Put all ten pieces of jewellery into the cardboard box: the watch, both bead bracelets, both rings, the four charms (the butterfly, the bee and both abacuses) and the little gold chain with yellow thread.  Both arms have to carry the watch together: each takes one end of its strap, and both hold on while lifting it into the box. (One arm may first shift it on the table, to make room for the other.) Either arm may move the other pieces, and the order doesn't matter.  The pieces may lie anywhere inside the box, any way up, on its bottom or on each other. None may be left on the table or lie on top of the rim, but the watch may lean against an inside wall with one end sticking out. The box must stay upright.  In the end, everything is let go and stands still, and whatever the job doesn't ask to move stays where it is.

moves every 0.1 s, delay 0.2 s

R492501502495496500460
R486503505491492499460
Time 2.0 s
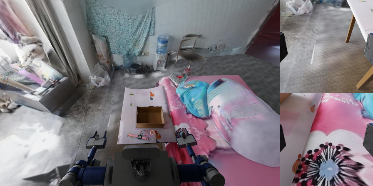C547 R600769370499543590595472514074e621748237 L402765369500537593600497501086e402750225

R475503510484485499462
R466506512478481499479
R461503513476478498494e539503604
R460503513474477499500
R459501512474476499500
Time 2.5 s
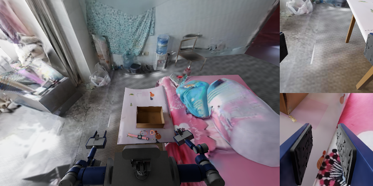C547 R585773373478569569587482547025e632748263 L402765369500537593600497501086e402750225

R458500511475476498500
R462499509487472493500
R464498506499467490500
R466500502502466489500
R466499503503467489500
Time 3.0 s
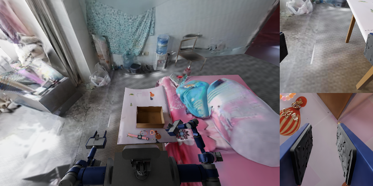C547 R564774375463589526550495587025e630742308 L402765369500537593600497501086e402750225

R466499501502467488500
R466499500502466488500
R466499500502466489500
R466499500502467489500
R466499500503467489500
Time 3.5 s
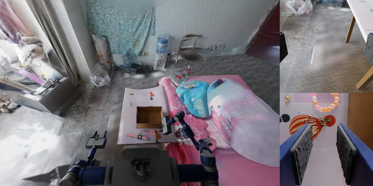C547 R545774374471595508486488598025e615733327 L402765369500537593600497501086e402750225

R466499500503466488500
R467499500502466488500
R466499500502467489500
R468504500503468489500
R470509500503467489500
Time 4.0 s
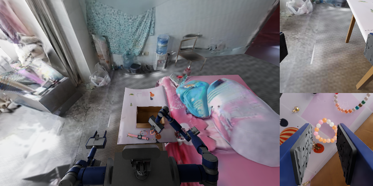C547 R525775372492600499424494565025e593722339 L402765369500537593600497501086e402750225

R478520501501482493500
R486529502501497498500
R495526502
R501518502
R502509502
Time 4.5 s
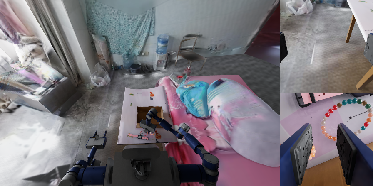C547 R516785372499600500411499546025e580718341 L402765369500537593600497501086e402750225

R502503502
R502500503
R503500503
R502501502
R501501502
hold
R502500501
R502500501
R501501502
R501501502
R502500501
hold
R501501502
R501501502
hold
R501500502
R502500502
R503508502500499499500
R503515504
R503516504
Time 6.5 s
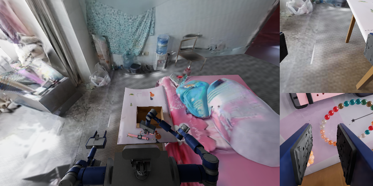C547 R517788372499600500411500546025e579720340 L402765369500537593600497501086e402750225

R502514503
R502511502
R502508502
R501507501
R501507501
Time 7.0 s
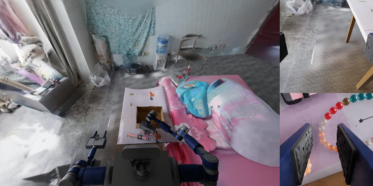C547 R517794373500600500411500546025e579722339 L402765369500537593600497501086e402750225

R501504501500499499495
R502502502500499499495
R501501502500500500495
R502500502500500500495
R502500502501500500495
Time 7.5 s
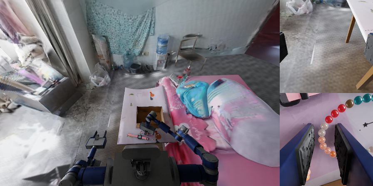C547 R517796372500600499411500545018e579722338 L402765369500537593600497501086e402750225

R501500501501500500495
R501501501500500500495
R502501502500500499495
R502501502500500499495
R501500501500500500495
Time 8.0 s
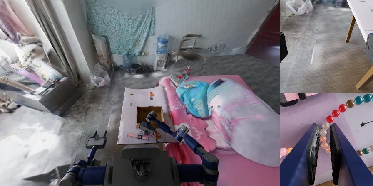C547 R517795373500600500411500545009e579722338 L402765369500537593600497501086e402750225

R502500501501500500495
R502501502501500500495
R502501502500500499495
R502500501500500499509
R502501501
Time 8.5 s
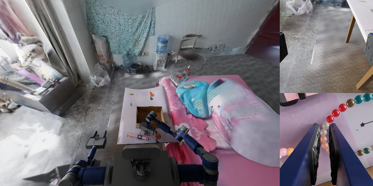C547 R517795373499600500411500545008e579723338 L402765369500537593600497501086e402750225

R502501502
R501500502
R501500502
R502501502
R502501501
R502500501
R502500502
R502501502
R501501502
R501501502
R502500501
R502492501
R502484501
R501474499501499500500
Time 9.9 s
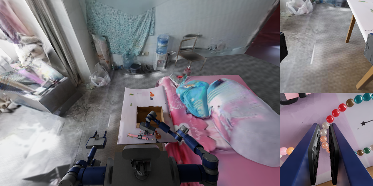C547 R517794372500600499410500545009e579721339 L402765369500537593600497501086e402750225

R501467498502498501500
R501456498503497501500
R501447497504496501500
R501446508505496501500
R503449520505496501500
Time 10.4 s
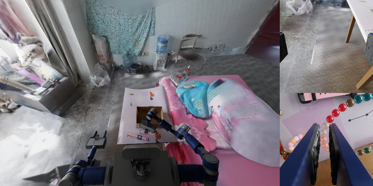C547 R516774370498600503409497540009e580716342 L402765369500537593600497501086e402750225

R505464538505496502500
R506479551504496502500
R507495557504497501500
R506504558505497501500
R506520552505497501500
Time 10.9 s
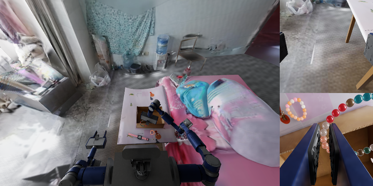C547 R519759394494599511406491532009e579705346 L402765369500537593600497501086e402750225

R506531546504496501500
R505543535504496501500
R503550525504497501500
R503549516503497501500
R503545512503498501500
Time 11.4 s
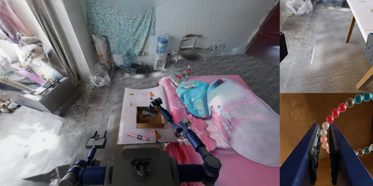C547 R520777412491598518404486525009e576703346 L402765369500537593600497501086e402750225

R502534506
R502524501
R502512500500500500514
R501503501500500500513
R502501501
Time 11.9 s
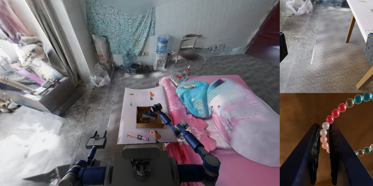C547 R520792415489597520404484523019e573708344 L402765369500537593600497501086e402750225

R502500502
R502500502
R502500501
R502500501
R502500501
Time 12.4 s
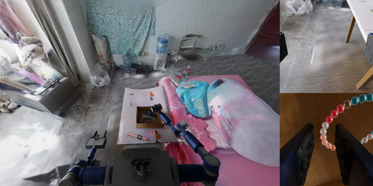C547 R520793415489597519404484524022e573708344 L402765369500537593600497501086e402750225

R502500501
R502500501
R502500502
R502500502
R503501501
R502501501
R502500501
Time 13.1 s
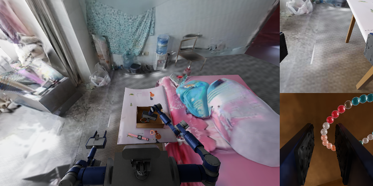C547 R519792415488597520404484523022e573708344 L402765369500537593600497501086e402750225

R502500501
R502500501
R502500501
R503500502
R502489501 L510503503495502501460
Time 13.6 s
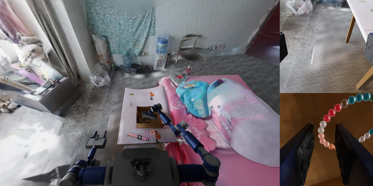C547 R519792415488597520404484523022e573708344 L402765369500537593600497501086e401751228

R502478500 L520507506491504501460
R502466496499512500500 L535509512485507502469
R502457491497523500500 L547513515479509504486
R501451489496526501500 L552509515479513505500
R501450487496528501500 L552507512480517506500e499512598
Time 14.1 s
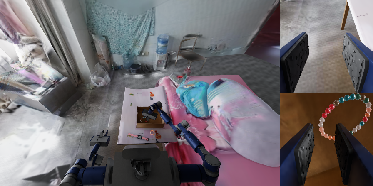C547 R520779412492598518410485540022e575706345 L416771373507558581600499492033e397756246

R499456476496529501511 L544503507486525509500e483499579
R498463466496529501511 L535500504492532511500
R497479457495528501500 L531501500493533512500
R496492452495528501500 L532500499493533512500
R497506451495528500500 L532500498493533511500
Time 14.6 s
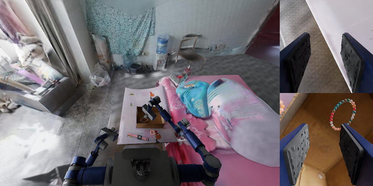C547 R518758394498599512450489586032e573706344 L441774375529581551579510440032e391756289

R497514451496528500500 L531499497493533511500
R496524453496528501500 L531499497493533511500
R496531457495528501500 L532499497493534511500
R497539462495528501500 L532498497493534511500
R497542466496528501500 L532498497494533511500
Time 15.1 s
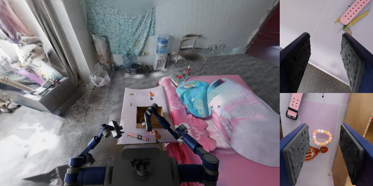C547 R517769369501600503503497600032e572722337 L458776373533593518524510403032e392743316

R499541478497516501500 L531503497494532511500
R500538489499503500500 L529508497493532511500
R501528497 L522518498496518506500
R501519499 L516527499499504501500
R501509501 L506525498
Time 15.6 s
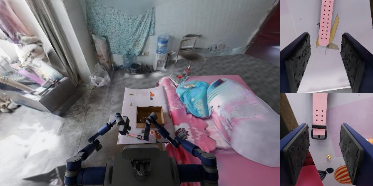C547 R516786360500600499522501597032e573733328 L472779372522598496477501403032e403732332

R502503501 L502517499
R501501501 L500508500e505508494
R501501501 Le505506495
R501500502
R501500502
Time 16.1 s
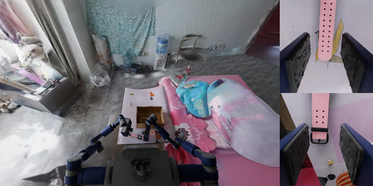C547 R516788360500600499523501597032e573735327 L473788371521598495476500403032e406734331

R501501501
R502501501
R502501501
R501500501
hold
hold
R501501502
R501501502
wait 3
R500508497500503500500 L498508501500503500500
R499515494501506500500 L497515501501506500500
R500515495500504500500 L497514500500504500500
R500511498500502500500 L498511500
R500509499 L499509501e505506494
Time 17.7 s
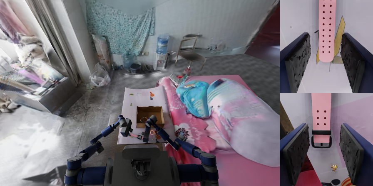C547 R515792359500600500527500596032e573737325 L472791371521598495471501404032e406735329

R500509499 L500509500e506507494
R501505500500500500495 L501505499500500500495
R500501500500500500495 L500501500500500500495
R500500500500500500492 L500500500500500500492
R500500500500500500492 L500500500500500500492
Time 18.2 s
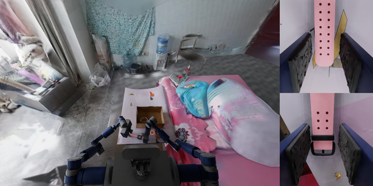C547 R516795359500600500528500596025e574738324 L472795371520598494471500404026e407737328

R500500501500500500492 L500500500500500500492
R500501500500500500492 L500500500500500500492
R500500500500501500492 L500500500500500500492
R501500501500501500495 L500500500500500500495
R500500501500500500495 L500500500500500500495
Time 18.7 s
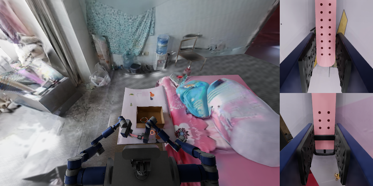C547 R516795359500600500528500596019e574738324 L472795371520598494471500404019e407737328

R500500500500500500506 L500500500500500500506
hold
hold
hold
R501492501 L501492501
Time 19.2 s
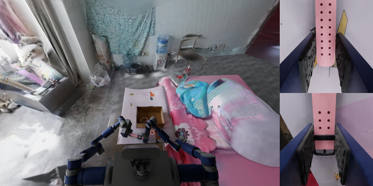C547 R516795358500600499528501596019e574738325 L472795371520598494471500404019e407736328

R501484501 L501484501
R502477504501499500500 L501476502502499500500
R503472507502498499500 L502472504503498500500
R506463512504497499500 L504464507503497499500
R508457516505496499500 L506457509504496498500
R509455521505496499500 L508456513505496498500
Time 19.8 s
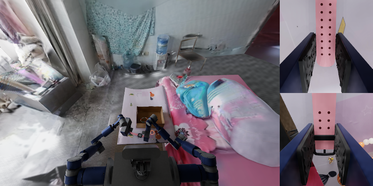C547 R518780362501600503524496597019e574732329 L474780373521598499475504403019e409732332

R512457524505496498500 L510458516505496499500
R516463530505496498500 L514463522505496499500
R519468535505496499500 L518468527505496499500
R522477541505496499500 L521478532505496498500
R524484544505496498500 L522486535505496498500
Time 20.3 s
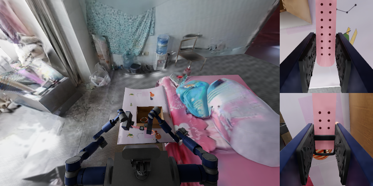C547 R524762375502599511517488598019e576723337 L479762383523597508482513402019e415723337

R525492545505496498500 L523493537505496499500
R525496546505496499500 L524497538505495499500
R525498546505495499500 L524499538505495498500
R525498546505496498500 L525499537505496498500
R525501546505496498500 L524502537505496498500
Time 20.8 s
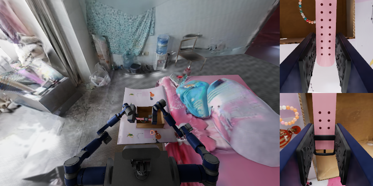C547 R537758402504598522507478597019e584713344 L492759405525595520492523403019e427710342

R524502546505496499500 L525504537505495498500
R522513542505496499500 L523515533505495499500
R520522538505496499500 L520523530505496499500
R514534527505496498500 L514534519505496499500
R508540519506495498500 L510542511506495498500e513515490
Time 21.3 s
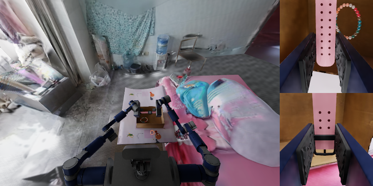C547 R548765424504595531498469595019e588712345 L503767424525592532502532405019e439703341

R504542510505496499500 L505545503504496498500
R502540505503497499500 L503542497503497499500
R500530502 L501532498
R500520500 L501522498
R500510500501500501514 L501509499500500500514e503501498
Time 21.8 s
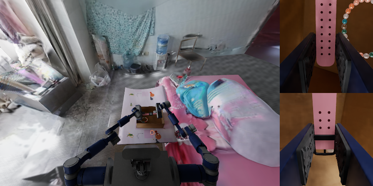C547 R550784428504593537491464593019e589718342 L505787425524589538508537408019e443707338

R500503500500500500514 L500502500500500500514
R500500500500500500506 L500500500500500499505
hold
hold
hold
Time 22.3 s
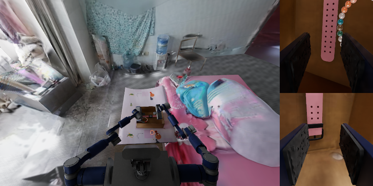C547 R549785428503592538492462592032e589719342 L506787425525589539507538408032e444707337

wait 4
R499490498 L500491500
R498480497 L500481500
R493469486497489498500 L500467500497498499500
R488462474495479496500 L500457500495497497500
R484458468494475496500 L493449496494497496500
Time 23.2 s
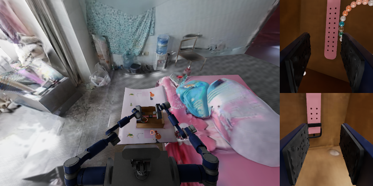C547 R548778425502593536485465592032e591717343 L504781424525590536509535407032e441708338

R483457464493474496500 L487448491492496495500
R481462460493473496495 L472462482492496495500
R479467457494473495495 L463473474492496495500
R478478454494473495493 L455491468492496496500
R477486452493473496494 L454499467492496495500
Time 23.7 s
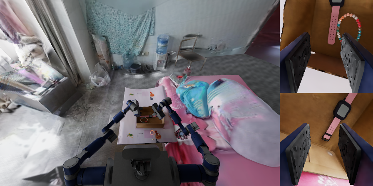C547 R540758405495597523440479577028e593712345 L495758416531591526517522404032e431709341

R477500451493473495500 L452503465491496495500
R477509453493473495500 L453501466492496496500e474532485
R483527464493473496500 L457501468493497496500e479528484
R488542475493473496500 L461501471494497496500
R495550487493475495500 L471501478495497497500
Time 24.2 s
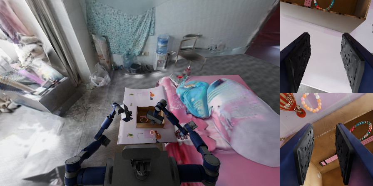C547 R528759381495599509408492538022e589712345 L472756398538591516525507403032e415726336

R498552496494477496500 L480500484497498498500
R500545499497488498500 L490500493
R500536499 L497501498
R500525499
R500517499
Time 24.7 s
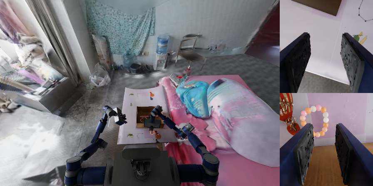C547 R527783378499600501400499509022e587718342 L463757391540591513528501404032e410732332

R499508500
R500502500
hold
hold
R500508500
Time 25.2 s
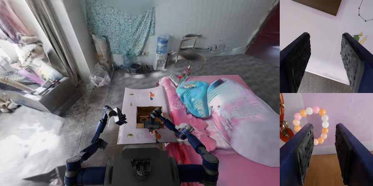C547 R527788378499600500400499509022e587721340 L463757391540591512528501404032e409732332

R500517500499499500500
R500516499
R499510499
R500508500
R500509500
R500505500500500500495
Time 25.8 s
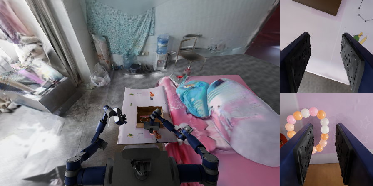C547 R527795378499600499400499508022e587722339 L463757391540591513528501404032e410732332

R500501500500500500495
R500500500500500500495
R500500500500499500495
R500500500500500500495
R500500500500500500495
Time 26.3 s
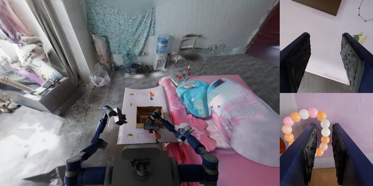C547 R527795378500600499400500508014e587723339 L463757391540591513528501404032e410732332

R500500500500500500495
R500500500500500500495
R500500500500500500495
R500500500500500500495
R500500500500500500495
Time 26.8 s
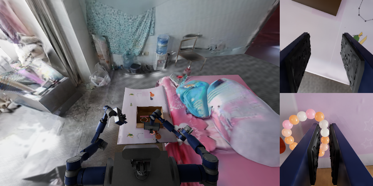C547 R527795378500600499400500508009e587723339 L463757391540591512528501404032e410732332

R499500500500500500509
hold
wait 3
R500491499
R500482498
R497472492501501500500
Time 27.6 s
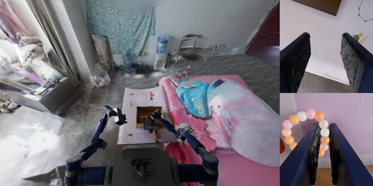C547 R527793377500600499400500507009e587722340 L463757391540591512528501404032e410732332

R495465487
R494456481502502501500
R493449477502503501500
R497448494502503501500
R502449513502503501500
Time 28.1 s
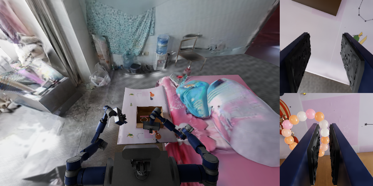C547 R525771369499600502401499512009e587717342 L463757391540591512528501404032e410732332

R508467536502503501500
R514486552502503501500
R518496558502503501500
R517499558502503501500
R516511554502504500500
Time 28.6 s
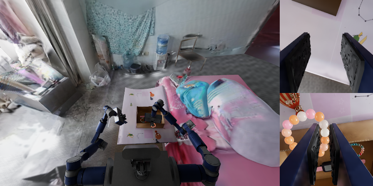C547 R529760388497600505401496516009e585707346 L463757391540591512528501404032e410732332

R514521551502504501500
R509538536502503501500
R505551522502503501500
R501553508501503501500
R500550501
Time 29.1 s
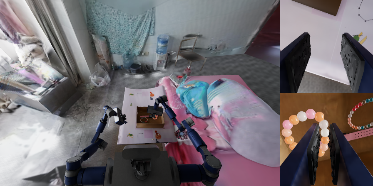C547 R535778412496599509403494523009e581702347 L463757391540591512528501404032e410732332

R499538498
R500526499
R500513499500501500514
R499503500501501500513e501505498
hold
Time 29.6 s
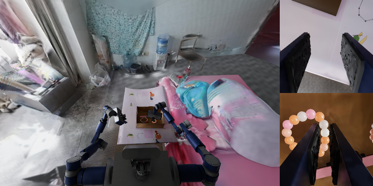C547 R535792412495599510403493524020e578707346 L463757391540591512528501404032e410732332

hold
hold
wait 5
R500489499
R500478498
R500462493499502500500
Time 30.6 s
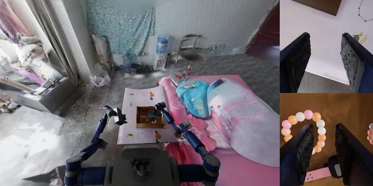C547 R534790411495599510403493524022e579707346 L463757391540591512528501404032e410732332

R500449488498504500500
R499444483498505499500
R499443479498505499500
R497456464498505500500
R496470450498505500500
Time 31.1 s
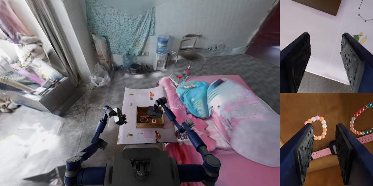C547 R534763402497600507406495532022e584708346 L463757391540591512528501404032e410732332

R497493441497505499500
R496507439497505499500e504536486
R496524443497505499500e502541481
R495534448497505500500
R496543454497505500500
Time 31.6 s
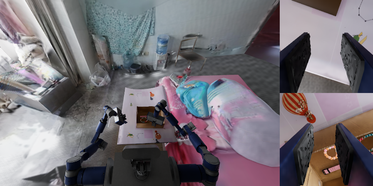C547 R532764372498600503410497543022e589719341 L463757391540591512528501404032e410732332

R497548461497505499500
R498545475498503499500
R499539487
R501528496
R500518499
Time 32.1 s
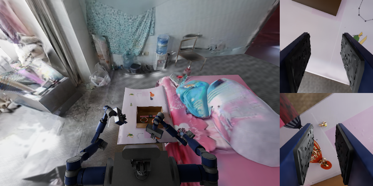C547 R531786358499600499412500548022e591733332 L463757391540591512528501404032e410732332

R500509500
R500503500
hold
hold
R502507501501502500500
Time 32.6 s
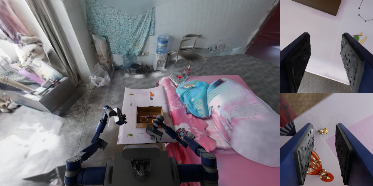C547 R531789358499600499412500548022e592736330 L463757391540591512528501404032e410732332

R505514502501504500500
R504514501500503500500
R502511500
R501509500
R500508500
R500504500500501500495
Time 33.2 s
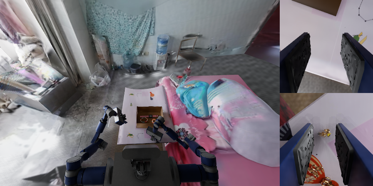C547 R533796359499600500414499552022e594737328 L463757391540591512528501404032e410732332

R500501500500501500495
R500500500500500500495
R500500500500500500495
R500500500500500500495
R499500500501500500495
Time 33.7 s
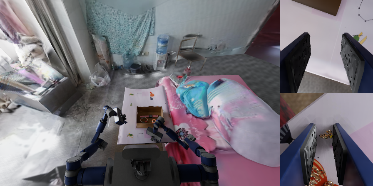C547 R533796359500600500415500553013e594738327 L463757391540591512528501404032e410732332

R499500500501500501495
R500500500500500500495
R500500501500500500495
R500501500500500500495
R500500500500500500509
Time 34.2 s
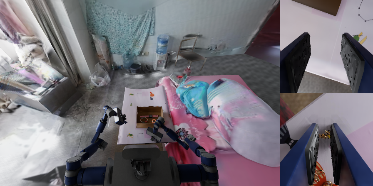C547 R533796359499600501415499553011e594738327 L463757391540591512528501404032e410732332

hold
hold
hold
R500491501
R500482503
R499471512
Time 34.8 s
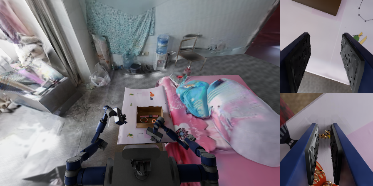C547 R533794359500600500415500552012e593736329 L463757391540591512528501404032e410732332

R498465520
R497456529502500501500
R497450534503500501500
R496449537503500501500
R496450538
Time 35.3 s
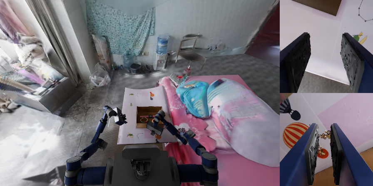C547 R532775370499600503415498552011e589726337 L463757391540591512528501404032e410732332

R495461547502500501500
R494472554503500502500
R495497555503501502500
R495516555
R496538540502500501500
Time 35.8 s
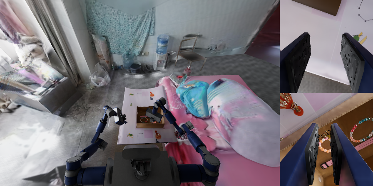C547 R529761399496600507415493552011e581709345 L463757391540591512528501404032e410732332

R497551526502500501500
R499555517501501500500
R498550515502501501500
R497537508
R499527502
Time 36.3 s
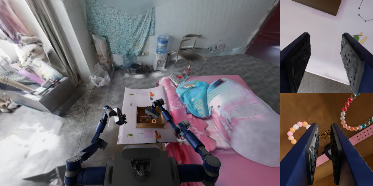C547 R528786412495599511416490552011e574705345 L463757391540591512528501404032e410732332

R499513500500500500514
R500503499500500500513
hold
hold
hold
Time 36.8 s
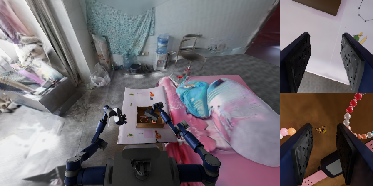C547 R527790412494599511415489552024e572706345 L463757391540591512528501404032e410732332

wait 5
R500490499e502498501
R501479498e505499502
R503464491499497499500
R506453484498494498500
R508447480498493498500
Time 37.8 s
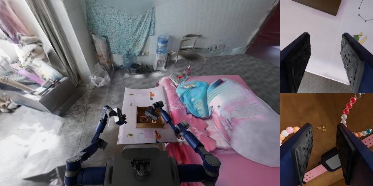C547 R527782409494599510414490550024e575706345 L463757391540591512528501404032e410732332

R508445478498493499500
R510451469498493499508
R513457462498493498508
R516483454498493498500
R518507447498493498500e522536488
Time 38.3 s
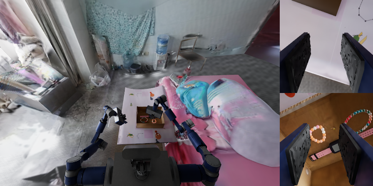C547 R532755395496600505408495539032e585708346 L463757391540591512528501404032e410732332

R517532452497493498500e520543482
R512545462497493499500
R511553468497494498500
R510554471498494498500
R507546482499496499500
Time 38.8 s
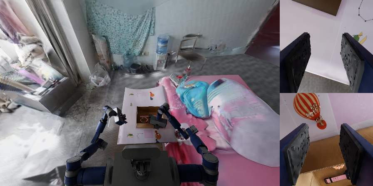C547 R541774371499600501403499526032e596724338 L463757391540591512528501404032e410732332

R503538491
R501526497
R501518499
R500508500
hold
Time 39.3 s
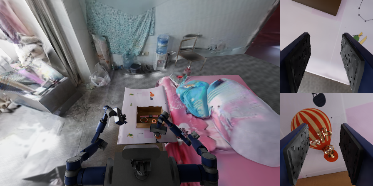C547 R542789367500600500403500523032e600732332 L463757391540591512528501404032e410732332

hold
hold
R500508500
R500515500500501501500
R501514500
R501511500
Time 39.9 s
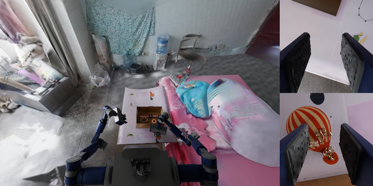C547 R542792367499600500403499524032e600733331 L463757391540591512528501404032e410732332

R500509500
R500508500
R500504500500500500495
R500500500500500500495
R500500500500500500495
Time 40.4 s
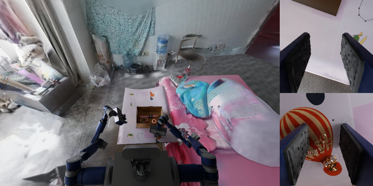C547 R542796367499600500403499525030e601735330 L463757391540591512528501404032e410732332

R500501500500500500495
R500501500500500500495
R499500501500499500495
R499500501500499500495
R499501500500500500495
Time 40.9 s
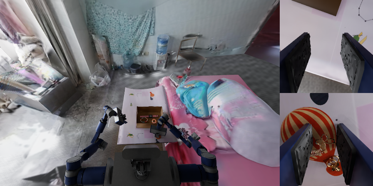C547 R543796367500600500403500525024e601735330 L463757391540591512528501404032e410732332

R500501500500500500509
hold
hold
hold
R499491502
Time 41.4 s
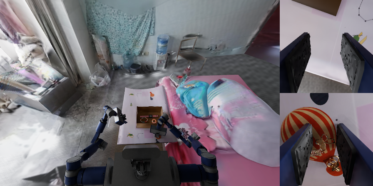C547 R543796367500600499403500525024e600734331 L463757391540591512528501404032e410732332

R499482502
R498473506501500501500
R496465510
R494455515502500501500
R491447519503500501500
R491444522503500501500
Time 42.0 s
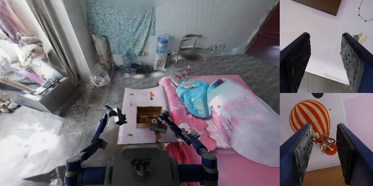C547 R541781371499600501403499524024e598728335 L463757391540591512528501404032e410732332

R490445522503500502500
R486455532503500502500
R483464542503499501500
R480482550503500501500
R478499553503500502500
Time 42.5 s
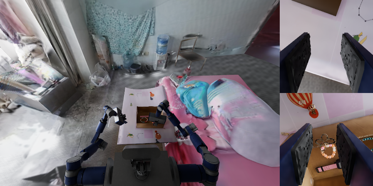C547 R535756386496600506403495524024e589713344 L463757391540591512528501404032e410732332

R481521545503500502500
R484538536503500501500
R490550524502500501500
R492555516503500501500
R495553511
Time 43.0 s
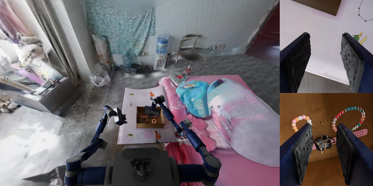C547 R525769408493599512403490523024e577704346 L463757391540591512528501404032e410732332

R495548509502500501500
R496535505e490508495
R499525501
R500512500500500500514
R500503500500500500513
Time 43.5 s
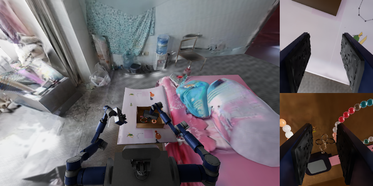C547 R523791412492599514403489523024e572708344 L463757391540591512528501404032e410732332

hold
hold
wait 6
R500489499
R501479498
R505466491499497499500
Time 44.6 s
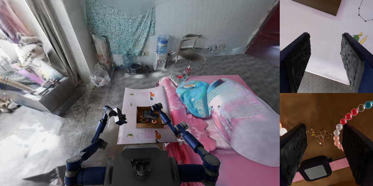C547 R523789412492599514403488523037e574709344 L463757391540591512528501404032e410732332

R510456484498493498500
R513450479497491498500
R515448476497491498500
R519456468497491498495
R524465460497491497495
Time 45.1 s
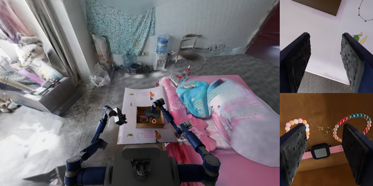C547 R528767403493599509401492512037e582709345 L463757391540591512528501404032e410732332

R529485453497490497495
R530500450497490497495
R528522454497491497500
R523536460497491498500e526534480
R518548470496491497500e519533479
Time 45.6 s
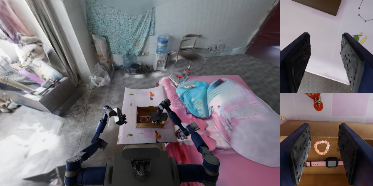C547 R541761380497600504400497493028e596716343 L463757391540591512528501404032e410732332

R512554480497491497500
R507547489498495499500
R504537494
R501526497
R500517499
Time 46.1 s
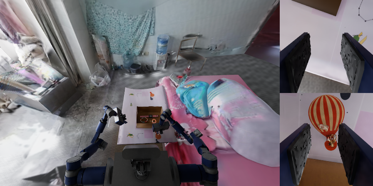C547 R547786370499600500402499482028e604729334 L463757391540591512528501404032e410732332

R500508500
R500502500
hold
hold
R501508500501501500500
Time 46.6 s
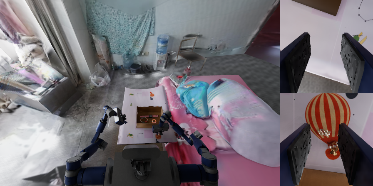C547 R547790370499600500402499482028e605731332 L463757391540591512528501404032e410732332

R501516501
R501515500
R500511500
R500509500
R500508500
R500504500500500500495
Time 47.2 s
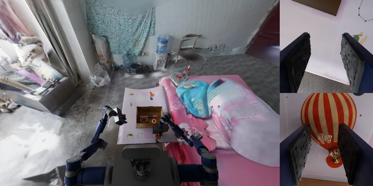C547 R547796370499600500401499483028e605733331 L463757391540591512528501404032e410732332

R500501500500500500495
R500501500500500500495
R500500500500500500495
R500500500500500500495
R500501500500500500495
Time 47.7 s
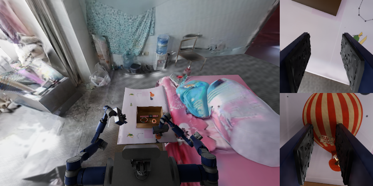C547 R548796371500600500401500483021e605733331 L463757391540591512528501404032e410732332

R499501500500500500495
R499501500500500500495
R499501499500500500495
R500500499500500500495
R500500500500500500495
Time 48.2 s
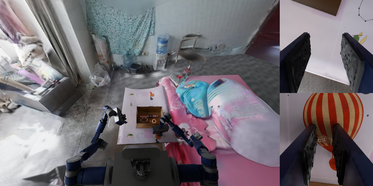C547 R548796371500600501402500482016e605733331 L463757391540591512528501404032e410732332

R499501500500500500509
hold
hold
hold
R500491500
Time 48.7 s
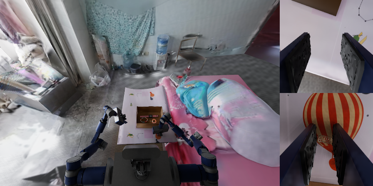C547 R548796370500600500402500482016e605732332 L463757391540591512528501404032e410732332

R500481500
R499469504501503501500
R498461507502505502500
R496450511503507502500
R496442513503508502500
R492443522503508502500
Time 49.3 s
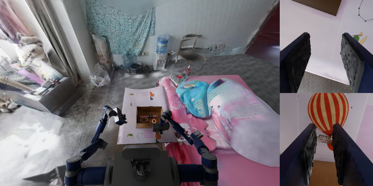C547 R547776373498600503400498491016e602725337 L463757391540591512528501404032e410732332

R490448529503508502500
R484468543503509503500
R481487554503509503500
R481509554503509502500
R481524551503509502500
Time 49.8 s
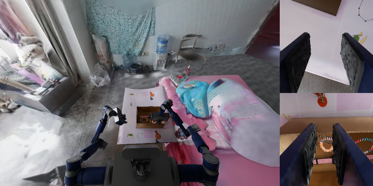C547 R539760395494599509400494507016e592714344 L463757391540591512528501404032e410732332

R485540541503508502500
R487547534503508502500
R490548528502508502500
R490545524502507502500
R494535513502503501500
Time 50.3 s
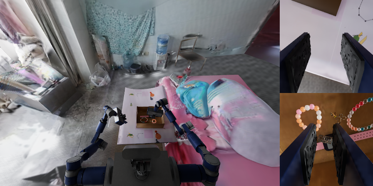C547 R532782415492599515403489522016e581710345 L463757391540591512528501404032e410732332

R497524504
R500513501500500500514
R500504499499501500513
hold
hold
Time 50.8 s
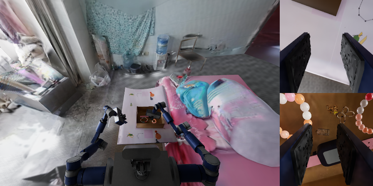C547 R531791417492598516404488524029e576710345 L463757391540591512528501404032e410732332

hold
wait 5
R501490499
R501481498
R502469488499498499500
R507461478498497498500
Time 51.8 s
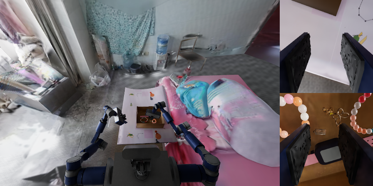C547 R531784415492598515403488523029e578710345 L463757391540591512528501404032e410732332

R508455472497496498500
R510454469496496498500
R511460462496496498500
R513464457497497498500
R514480451497496498500
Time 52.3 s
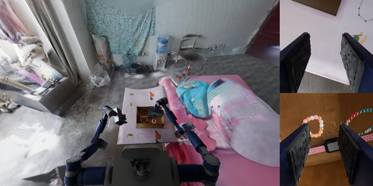C547 R535763401494599510402493518029e586712345 L463757391540591512528501404032e410732332

R515495446496495498500
R513521455496496498500
R510540466496496498500
R506551481496496498500
R502555495497497498500
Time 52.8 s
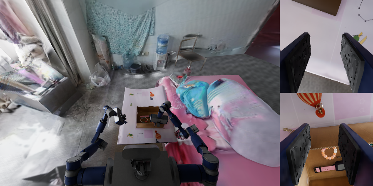C547 R542769377498600503401497510029e595721340 L463757391540591512528501404032e410732332

R501546499
R501535499
R500524499
R501517499
R500508500
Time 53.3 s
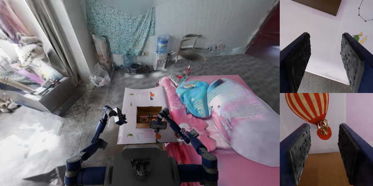C547 R542787376499600500400499509029e597729335 L463757391540591512528501404032e410732332

R500502500
hold
hold
R501508499
R501515499
R501514499499500500500
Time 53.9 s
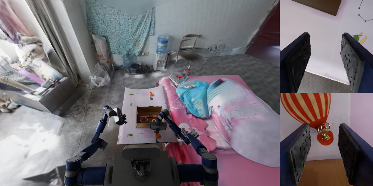C547 R542791376499600501400499508029e597731334 L463757391540591512528501404032e410732332

R501511499
R500509500
R500508500
R500504500500500500495
R500501499500500500495
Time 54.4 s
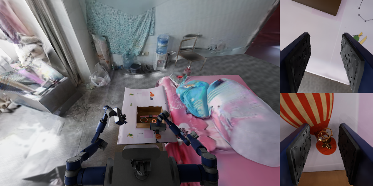C547 R543796376499600500400499509028e598732333 L463757391540591512528501404032e410732332

R500500500500500500495
R499500500500499500495
R500501500500499500495
R500501500500500500495
R499500500500500500495
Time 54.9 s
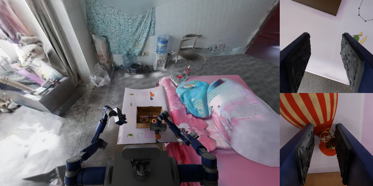C547 R544796376500600500400500509019e598732333 L463757391540591512528501404032e410732332

R499500500500500500495
R499501500500499500495
R499501500500499500495
R499500500500500500495
R499500500500500500495
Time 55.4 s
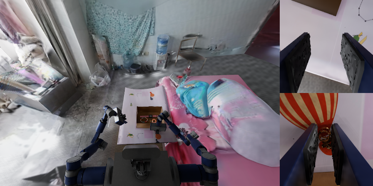C547 R543796376500600500400500508011e597732333 L463757391540591512528501404032e410732332

R500501500500500500495
R500501499500500500495
R499500499500500501495
R499500500500500501509
hold
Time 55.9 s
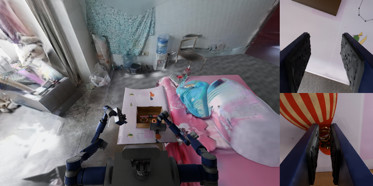C547 R543796376500600500400500508010e597732333 L463757391540591512528501404032e410732332

hold
hold
R500492499
R500483499
R500473500
R500466501502501501500
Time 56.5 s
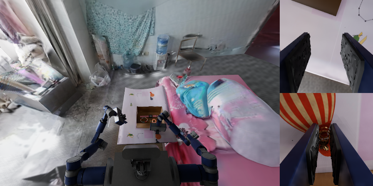C547 R543793375499600500400499508011e598731333 L463757391540591512528501404032e410732332

R499455502504503502500
R499446502504503502500
R492445511504503503500
R486449520504503503500
R476463532504503503500
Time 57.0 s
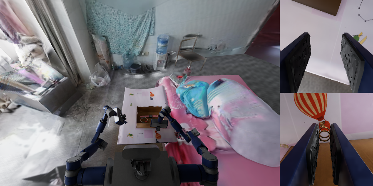C547 R541767379496600506401495513011e594722339 L463757391540591512528501404032e410732332

R468476540504503503500
R465491544504503503500
R464501545505503503500
R467516542505503502500
R469526539504502502500
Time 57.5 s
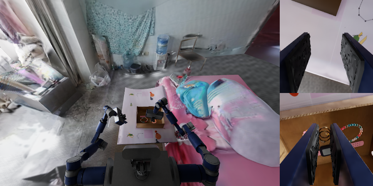C547 R524761400491599514402488518011e581711345 L463757391540591512528501404032e410732332

R475538531503502503500
R480546524504503503500
R487547515503503502500
R490544510503502502500
R495534505
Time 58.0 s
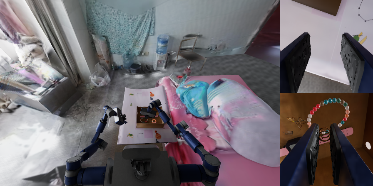C547 R513782414487597521404482522011e570708343 L463757391540591512528501404032e410732332

R499524500
R499511500500500500514
R499503500500500500513
hold
hold
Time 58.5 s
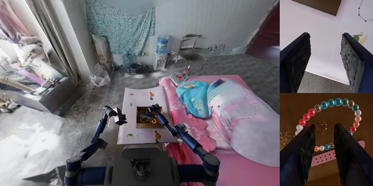C547 R512790415487597522404482523024e567710342 L463757391540591512528501404032e410732332

hold
hold
hold
hold
hold
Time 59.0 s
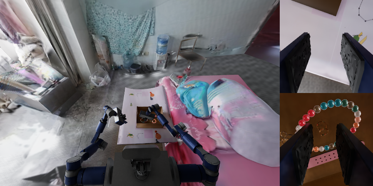C547 R512790415487597522404482523024e568710342 L463757391540591512528501404032e410732332

hold
R501491499
R502481498
R508469491498498499500
R515461484497497498500
R519456479497497497500
R521454476496496497500
R523456473496496497500
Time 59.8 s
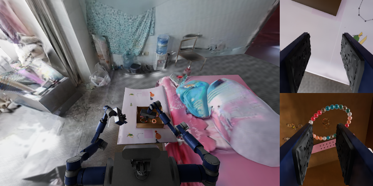C547 R518771407488598517403485518023e576710344 L463757391540591512528501404032e410732332

R525458471496496497500
R530470465496496497500
R534479460496496497500
R536498458495496496500
R535512458495496496500
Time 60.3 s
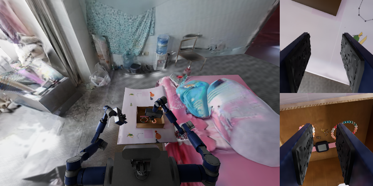C547 R531754391493599510401491512023e586712345 L463757391540591512528501404032e410732332

R525534470495496497500
R514549484496496497500
R507555492496496497500
R502555497496496497500
R501545499498498498500
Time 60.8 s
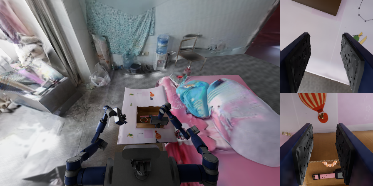C547 R543775378499600501400499504023e597723339 L463757391540591512528501404032e410732332

R501535499
R500523500
R500516499
R500507500
hold
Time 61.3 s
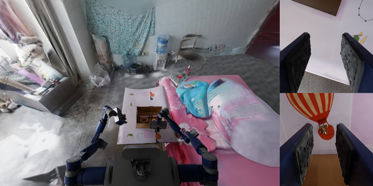C547 R543789378500600500400500503023e597728336 L463757391540591512528501404032e410732332

hold
hold
R501508500499503501500
R502516501499506501500
R502515501500504500500
R501511500
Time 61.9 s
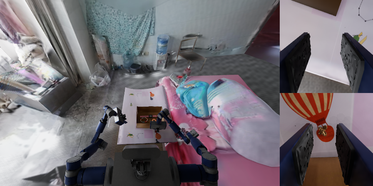C547 R543793378499600499400499507023e597730335 L463757391540591512528501404032e410732332

R500508500
R500508500
R500504500500501500495
R500501500500501500495
R500501500500500500495
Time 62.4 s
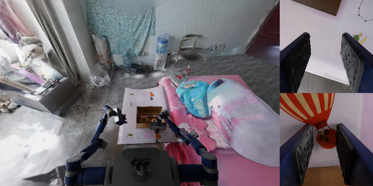C547 R543796379499600500400499509020e597731334 L463757391540591512528501404032e410732332

R500500500500500500495
R500500500500500500495
R500501500500500501495
R499501500500500501495
R499501500500499500495
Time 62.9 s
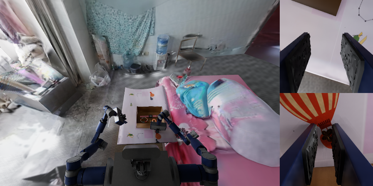C547 R544796379500600500400500510012e597731333 L463757391540591512528501404032e410732332

R499500501500499500495
R500501499500499500495
R500499499500500500495
R500500500500500500495
R500500500500500500509
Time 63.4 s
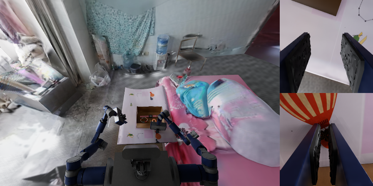C547 R543796378499600500400499509007e597731333 L463757391540591512528501404032e410732332

hold
hold
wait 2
R500492500
R500483500
R499473498500506500500
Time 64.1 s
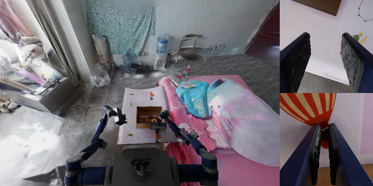C547 R543795378499600499400499508007e597731334 L463757391540591512528501404032e410732332

R499467497500513500500
R499456496501520500500
R498448494501525500500
R499445501501526501500
R501446508500526501500
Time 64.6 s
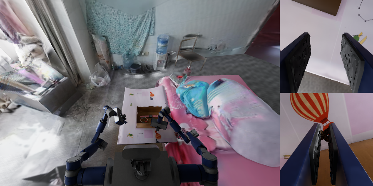C547 R544772376499600500409499542007e595725338 L463757391540591512528501404032e410732332

R507462526500527501500
R511477541501527501500
R514495547501527500500
R513506548501527500500
R512523543500527500500
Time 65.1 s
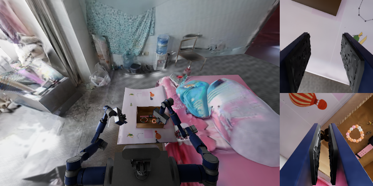C547 R548759392498600502437498578007e590717343 L463757391540591512528501404032e410732332

R511535538500527501500
R509545530500527501500
R507550524500526500500
R505548518500522500500
R503543515500520500500
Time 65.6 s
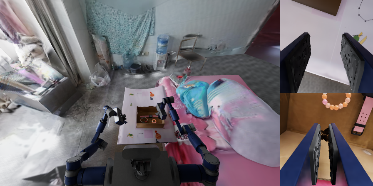C547 R553778411499600503484497599007e584711345 L463757391540591512528501404032e410732332

R501532508500511500500
R499522502e495500499
R500511501500500500514
R500503500500500500513
Re503504499
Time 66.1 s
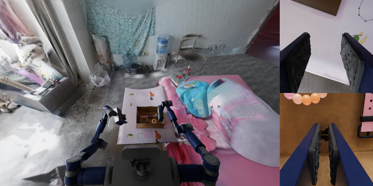C547 R554793415499600503502497600018e579709346 L463757391540591512528501404032e410732332

hold
hold
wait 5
R498489499
R496478498
R497470498500511501500
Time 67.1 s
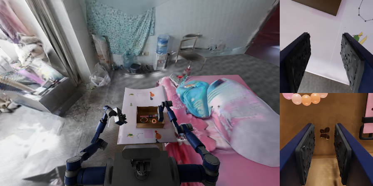C547 R553790414499600503501497600020e579709346 L463757391540591512528501404032e410732332

R497466497500523501500
R498466497499534500500
R499466496499542500500
R499465496499544500500
R500465496499544500500
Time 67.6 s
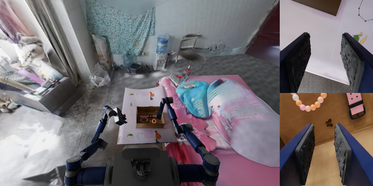C547 R552773412500600501556499583020e578709346 L463757391540591512528501404032e410732332

R504467493499545501500
R507469489500545501500
R517478479500544500500
R525487471499544500500
R529497467499545500500
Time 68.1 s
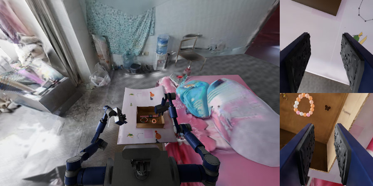C547 R557757405500600500599500511020e576712344 L463757391540591512528501404032e410732332

R530501467500545500500
R529507467500545500500
R528511468500545500500
R518522478500545500500
R508531488500545500500
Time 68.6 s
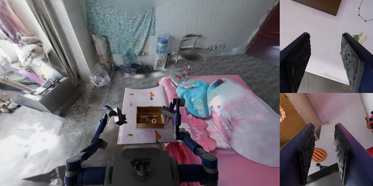C547 R572759390500600500578500438020e576726336 L463757391540591512528501404032e410732332

R500534494499544500500
R497534497499544501500
R495534499500544501500
R495534499500544500500
R494531499500531500500
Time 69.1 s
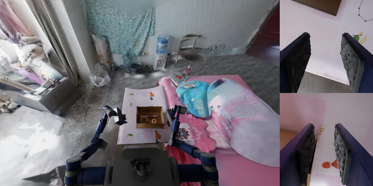C547 R573778387499600500495500400020e565734327 L463757391540591512528501404032e410732332

R493528499500518500500
R495521500500508500500
R498516500
R500509500
R500503500
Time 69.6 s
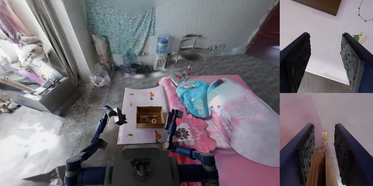C547 R571789387500600500471500404020e559735322 L463757391540591512528501404032e410732332

hold
hold
R498507500500501500500
R495515501500502500500
R496514500
R498510500
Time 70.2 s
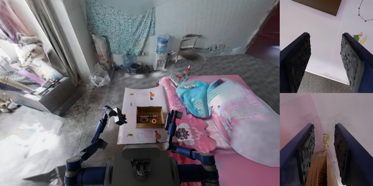C547 R570793387500600500470500405020e559736321 L463757391540591512528501404032e410732332

R500508500
R500508500
R500505500500501501495
R500501500500501500495
R500500501500500500495
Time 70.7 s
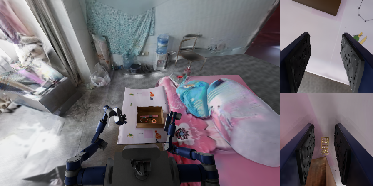C547 R570796388499600500469500405017e559737320 L463757391540591512528501404032e410732332

R499500500500500500495
R500501500500500500495
R500501500500500500495
R500501500500500500495
R500500500500500500495
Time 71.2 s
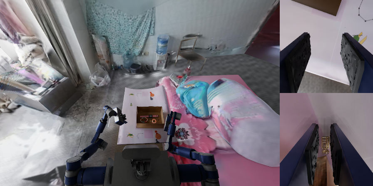C547 R569796388499600500468500405008e559737320 L463757391540591512528501404032e410732332

R500500500500500500495
R500501500500500500495
R500501500500500500495
R500501500500500500509
hold
hold
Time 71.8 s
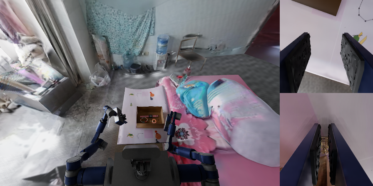C547 R569796388499600500468500405007e559737320 L463757391541591512528501404032e410732332

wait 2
R503492499
R506483498
R507475500500499500500
R506470501501498500500
R505457504503496500500
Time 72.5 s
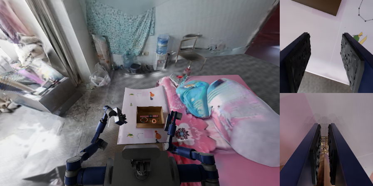C547 R571789387499600500470499405007e559735322 L463757391541591512528501404032e410732332

R505448505503494500500
R503443508503493500500
R501441510504493500500
R484457523504493501500
R468474534504494501500
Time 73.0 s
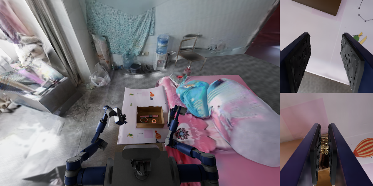C547 R572762391498600505482505402007e558726330 L463757391541591512528501404032e410732332

R459491538503493500500
R457502540504492500500
R460517538504492501500
R464528537503493501500
R473540531503493500500
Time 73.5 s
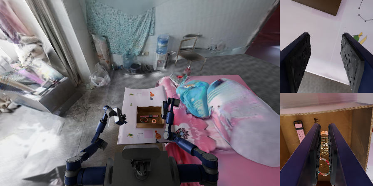C547 R553761409496599511493511401007e556715336 L463757391541591512528501404032e410732332

R481546527504493500500
R489548519503494500500
R494546513502495500500
R498535507
R500524502
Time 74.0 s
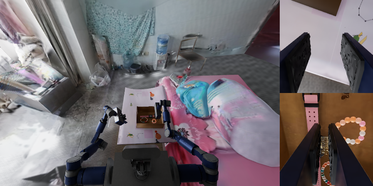C547 R542785422494599516505516401007e559712338 L463757391541591512528501404032e410732332

R500512501500501500514
R500503500500501500513
hold
hold
hold
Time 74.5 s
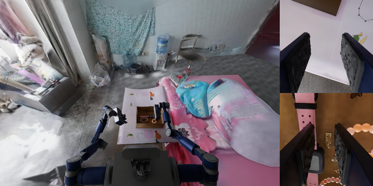C547 R542791422494599516505516401020e561713339 L463757391541591512528501404032e410732332

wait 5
R500490499
R501481497
R503467493499494499500
R504456489498488499500
R510452483497484498500
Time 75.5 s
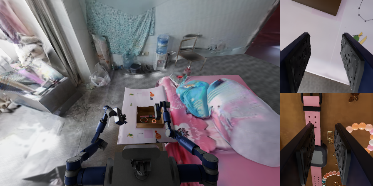C547 R544783420494599515508515402020e560713339 L463757391541591512528501404032e410732332

R516450478496481497500
R525458472496481497500
R532465469497481498500
R540476467497481497500
R544485465496481497500
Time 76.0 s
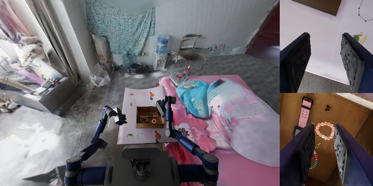C547 R556758406495600507546508412020e563715339 L463757391541591512528501404032e410732332

R544492466496482497500
R542494469497483497500
R532496477497488498500
R522497484498492498500
R511498492499496499500
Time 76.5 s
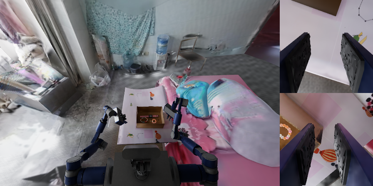C547 R576754391499600500570501429020e573722339 L463757391541591512528501404032e410732332

R503500498
hold
hold
hold
hold
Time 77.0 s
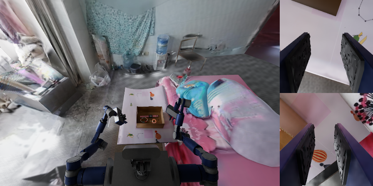C547 R578753390499600499572500431020e576724339 L463757391541591512528501404032e410732332

hold
hold
hold
hold
hold
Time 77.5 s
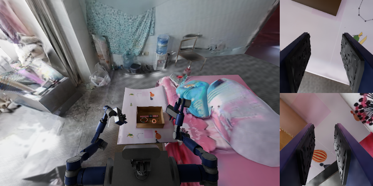C547 R578753390499600499572500431020e576724339 L463757391541591512528501404032e410732332

hold
hold
hold
hold
hold
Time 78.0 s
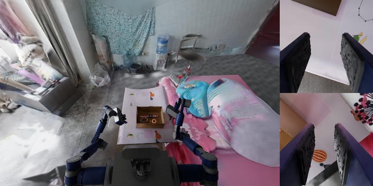C547 R578753390499600499572500431020e576724339 L463757391541591512528501404032e410732332

done
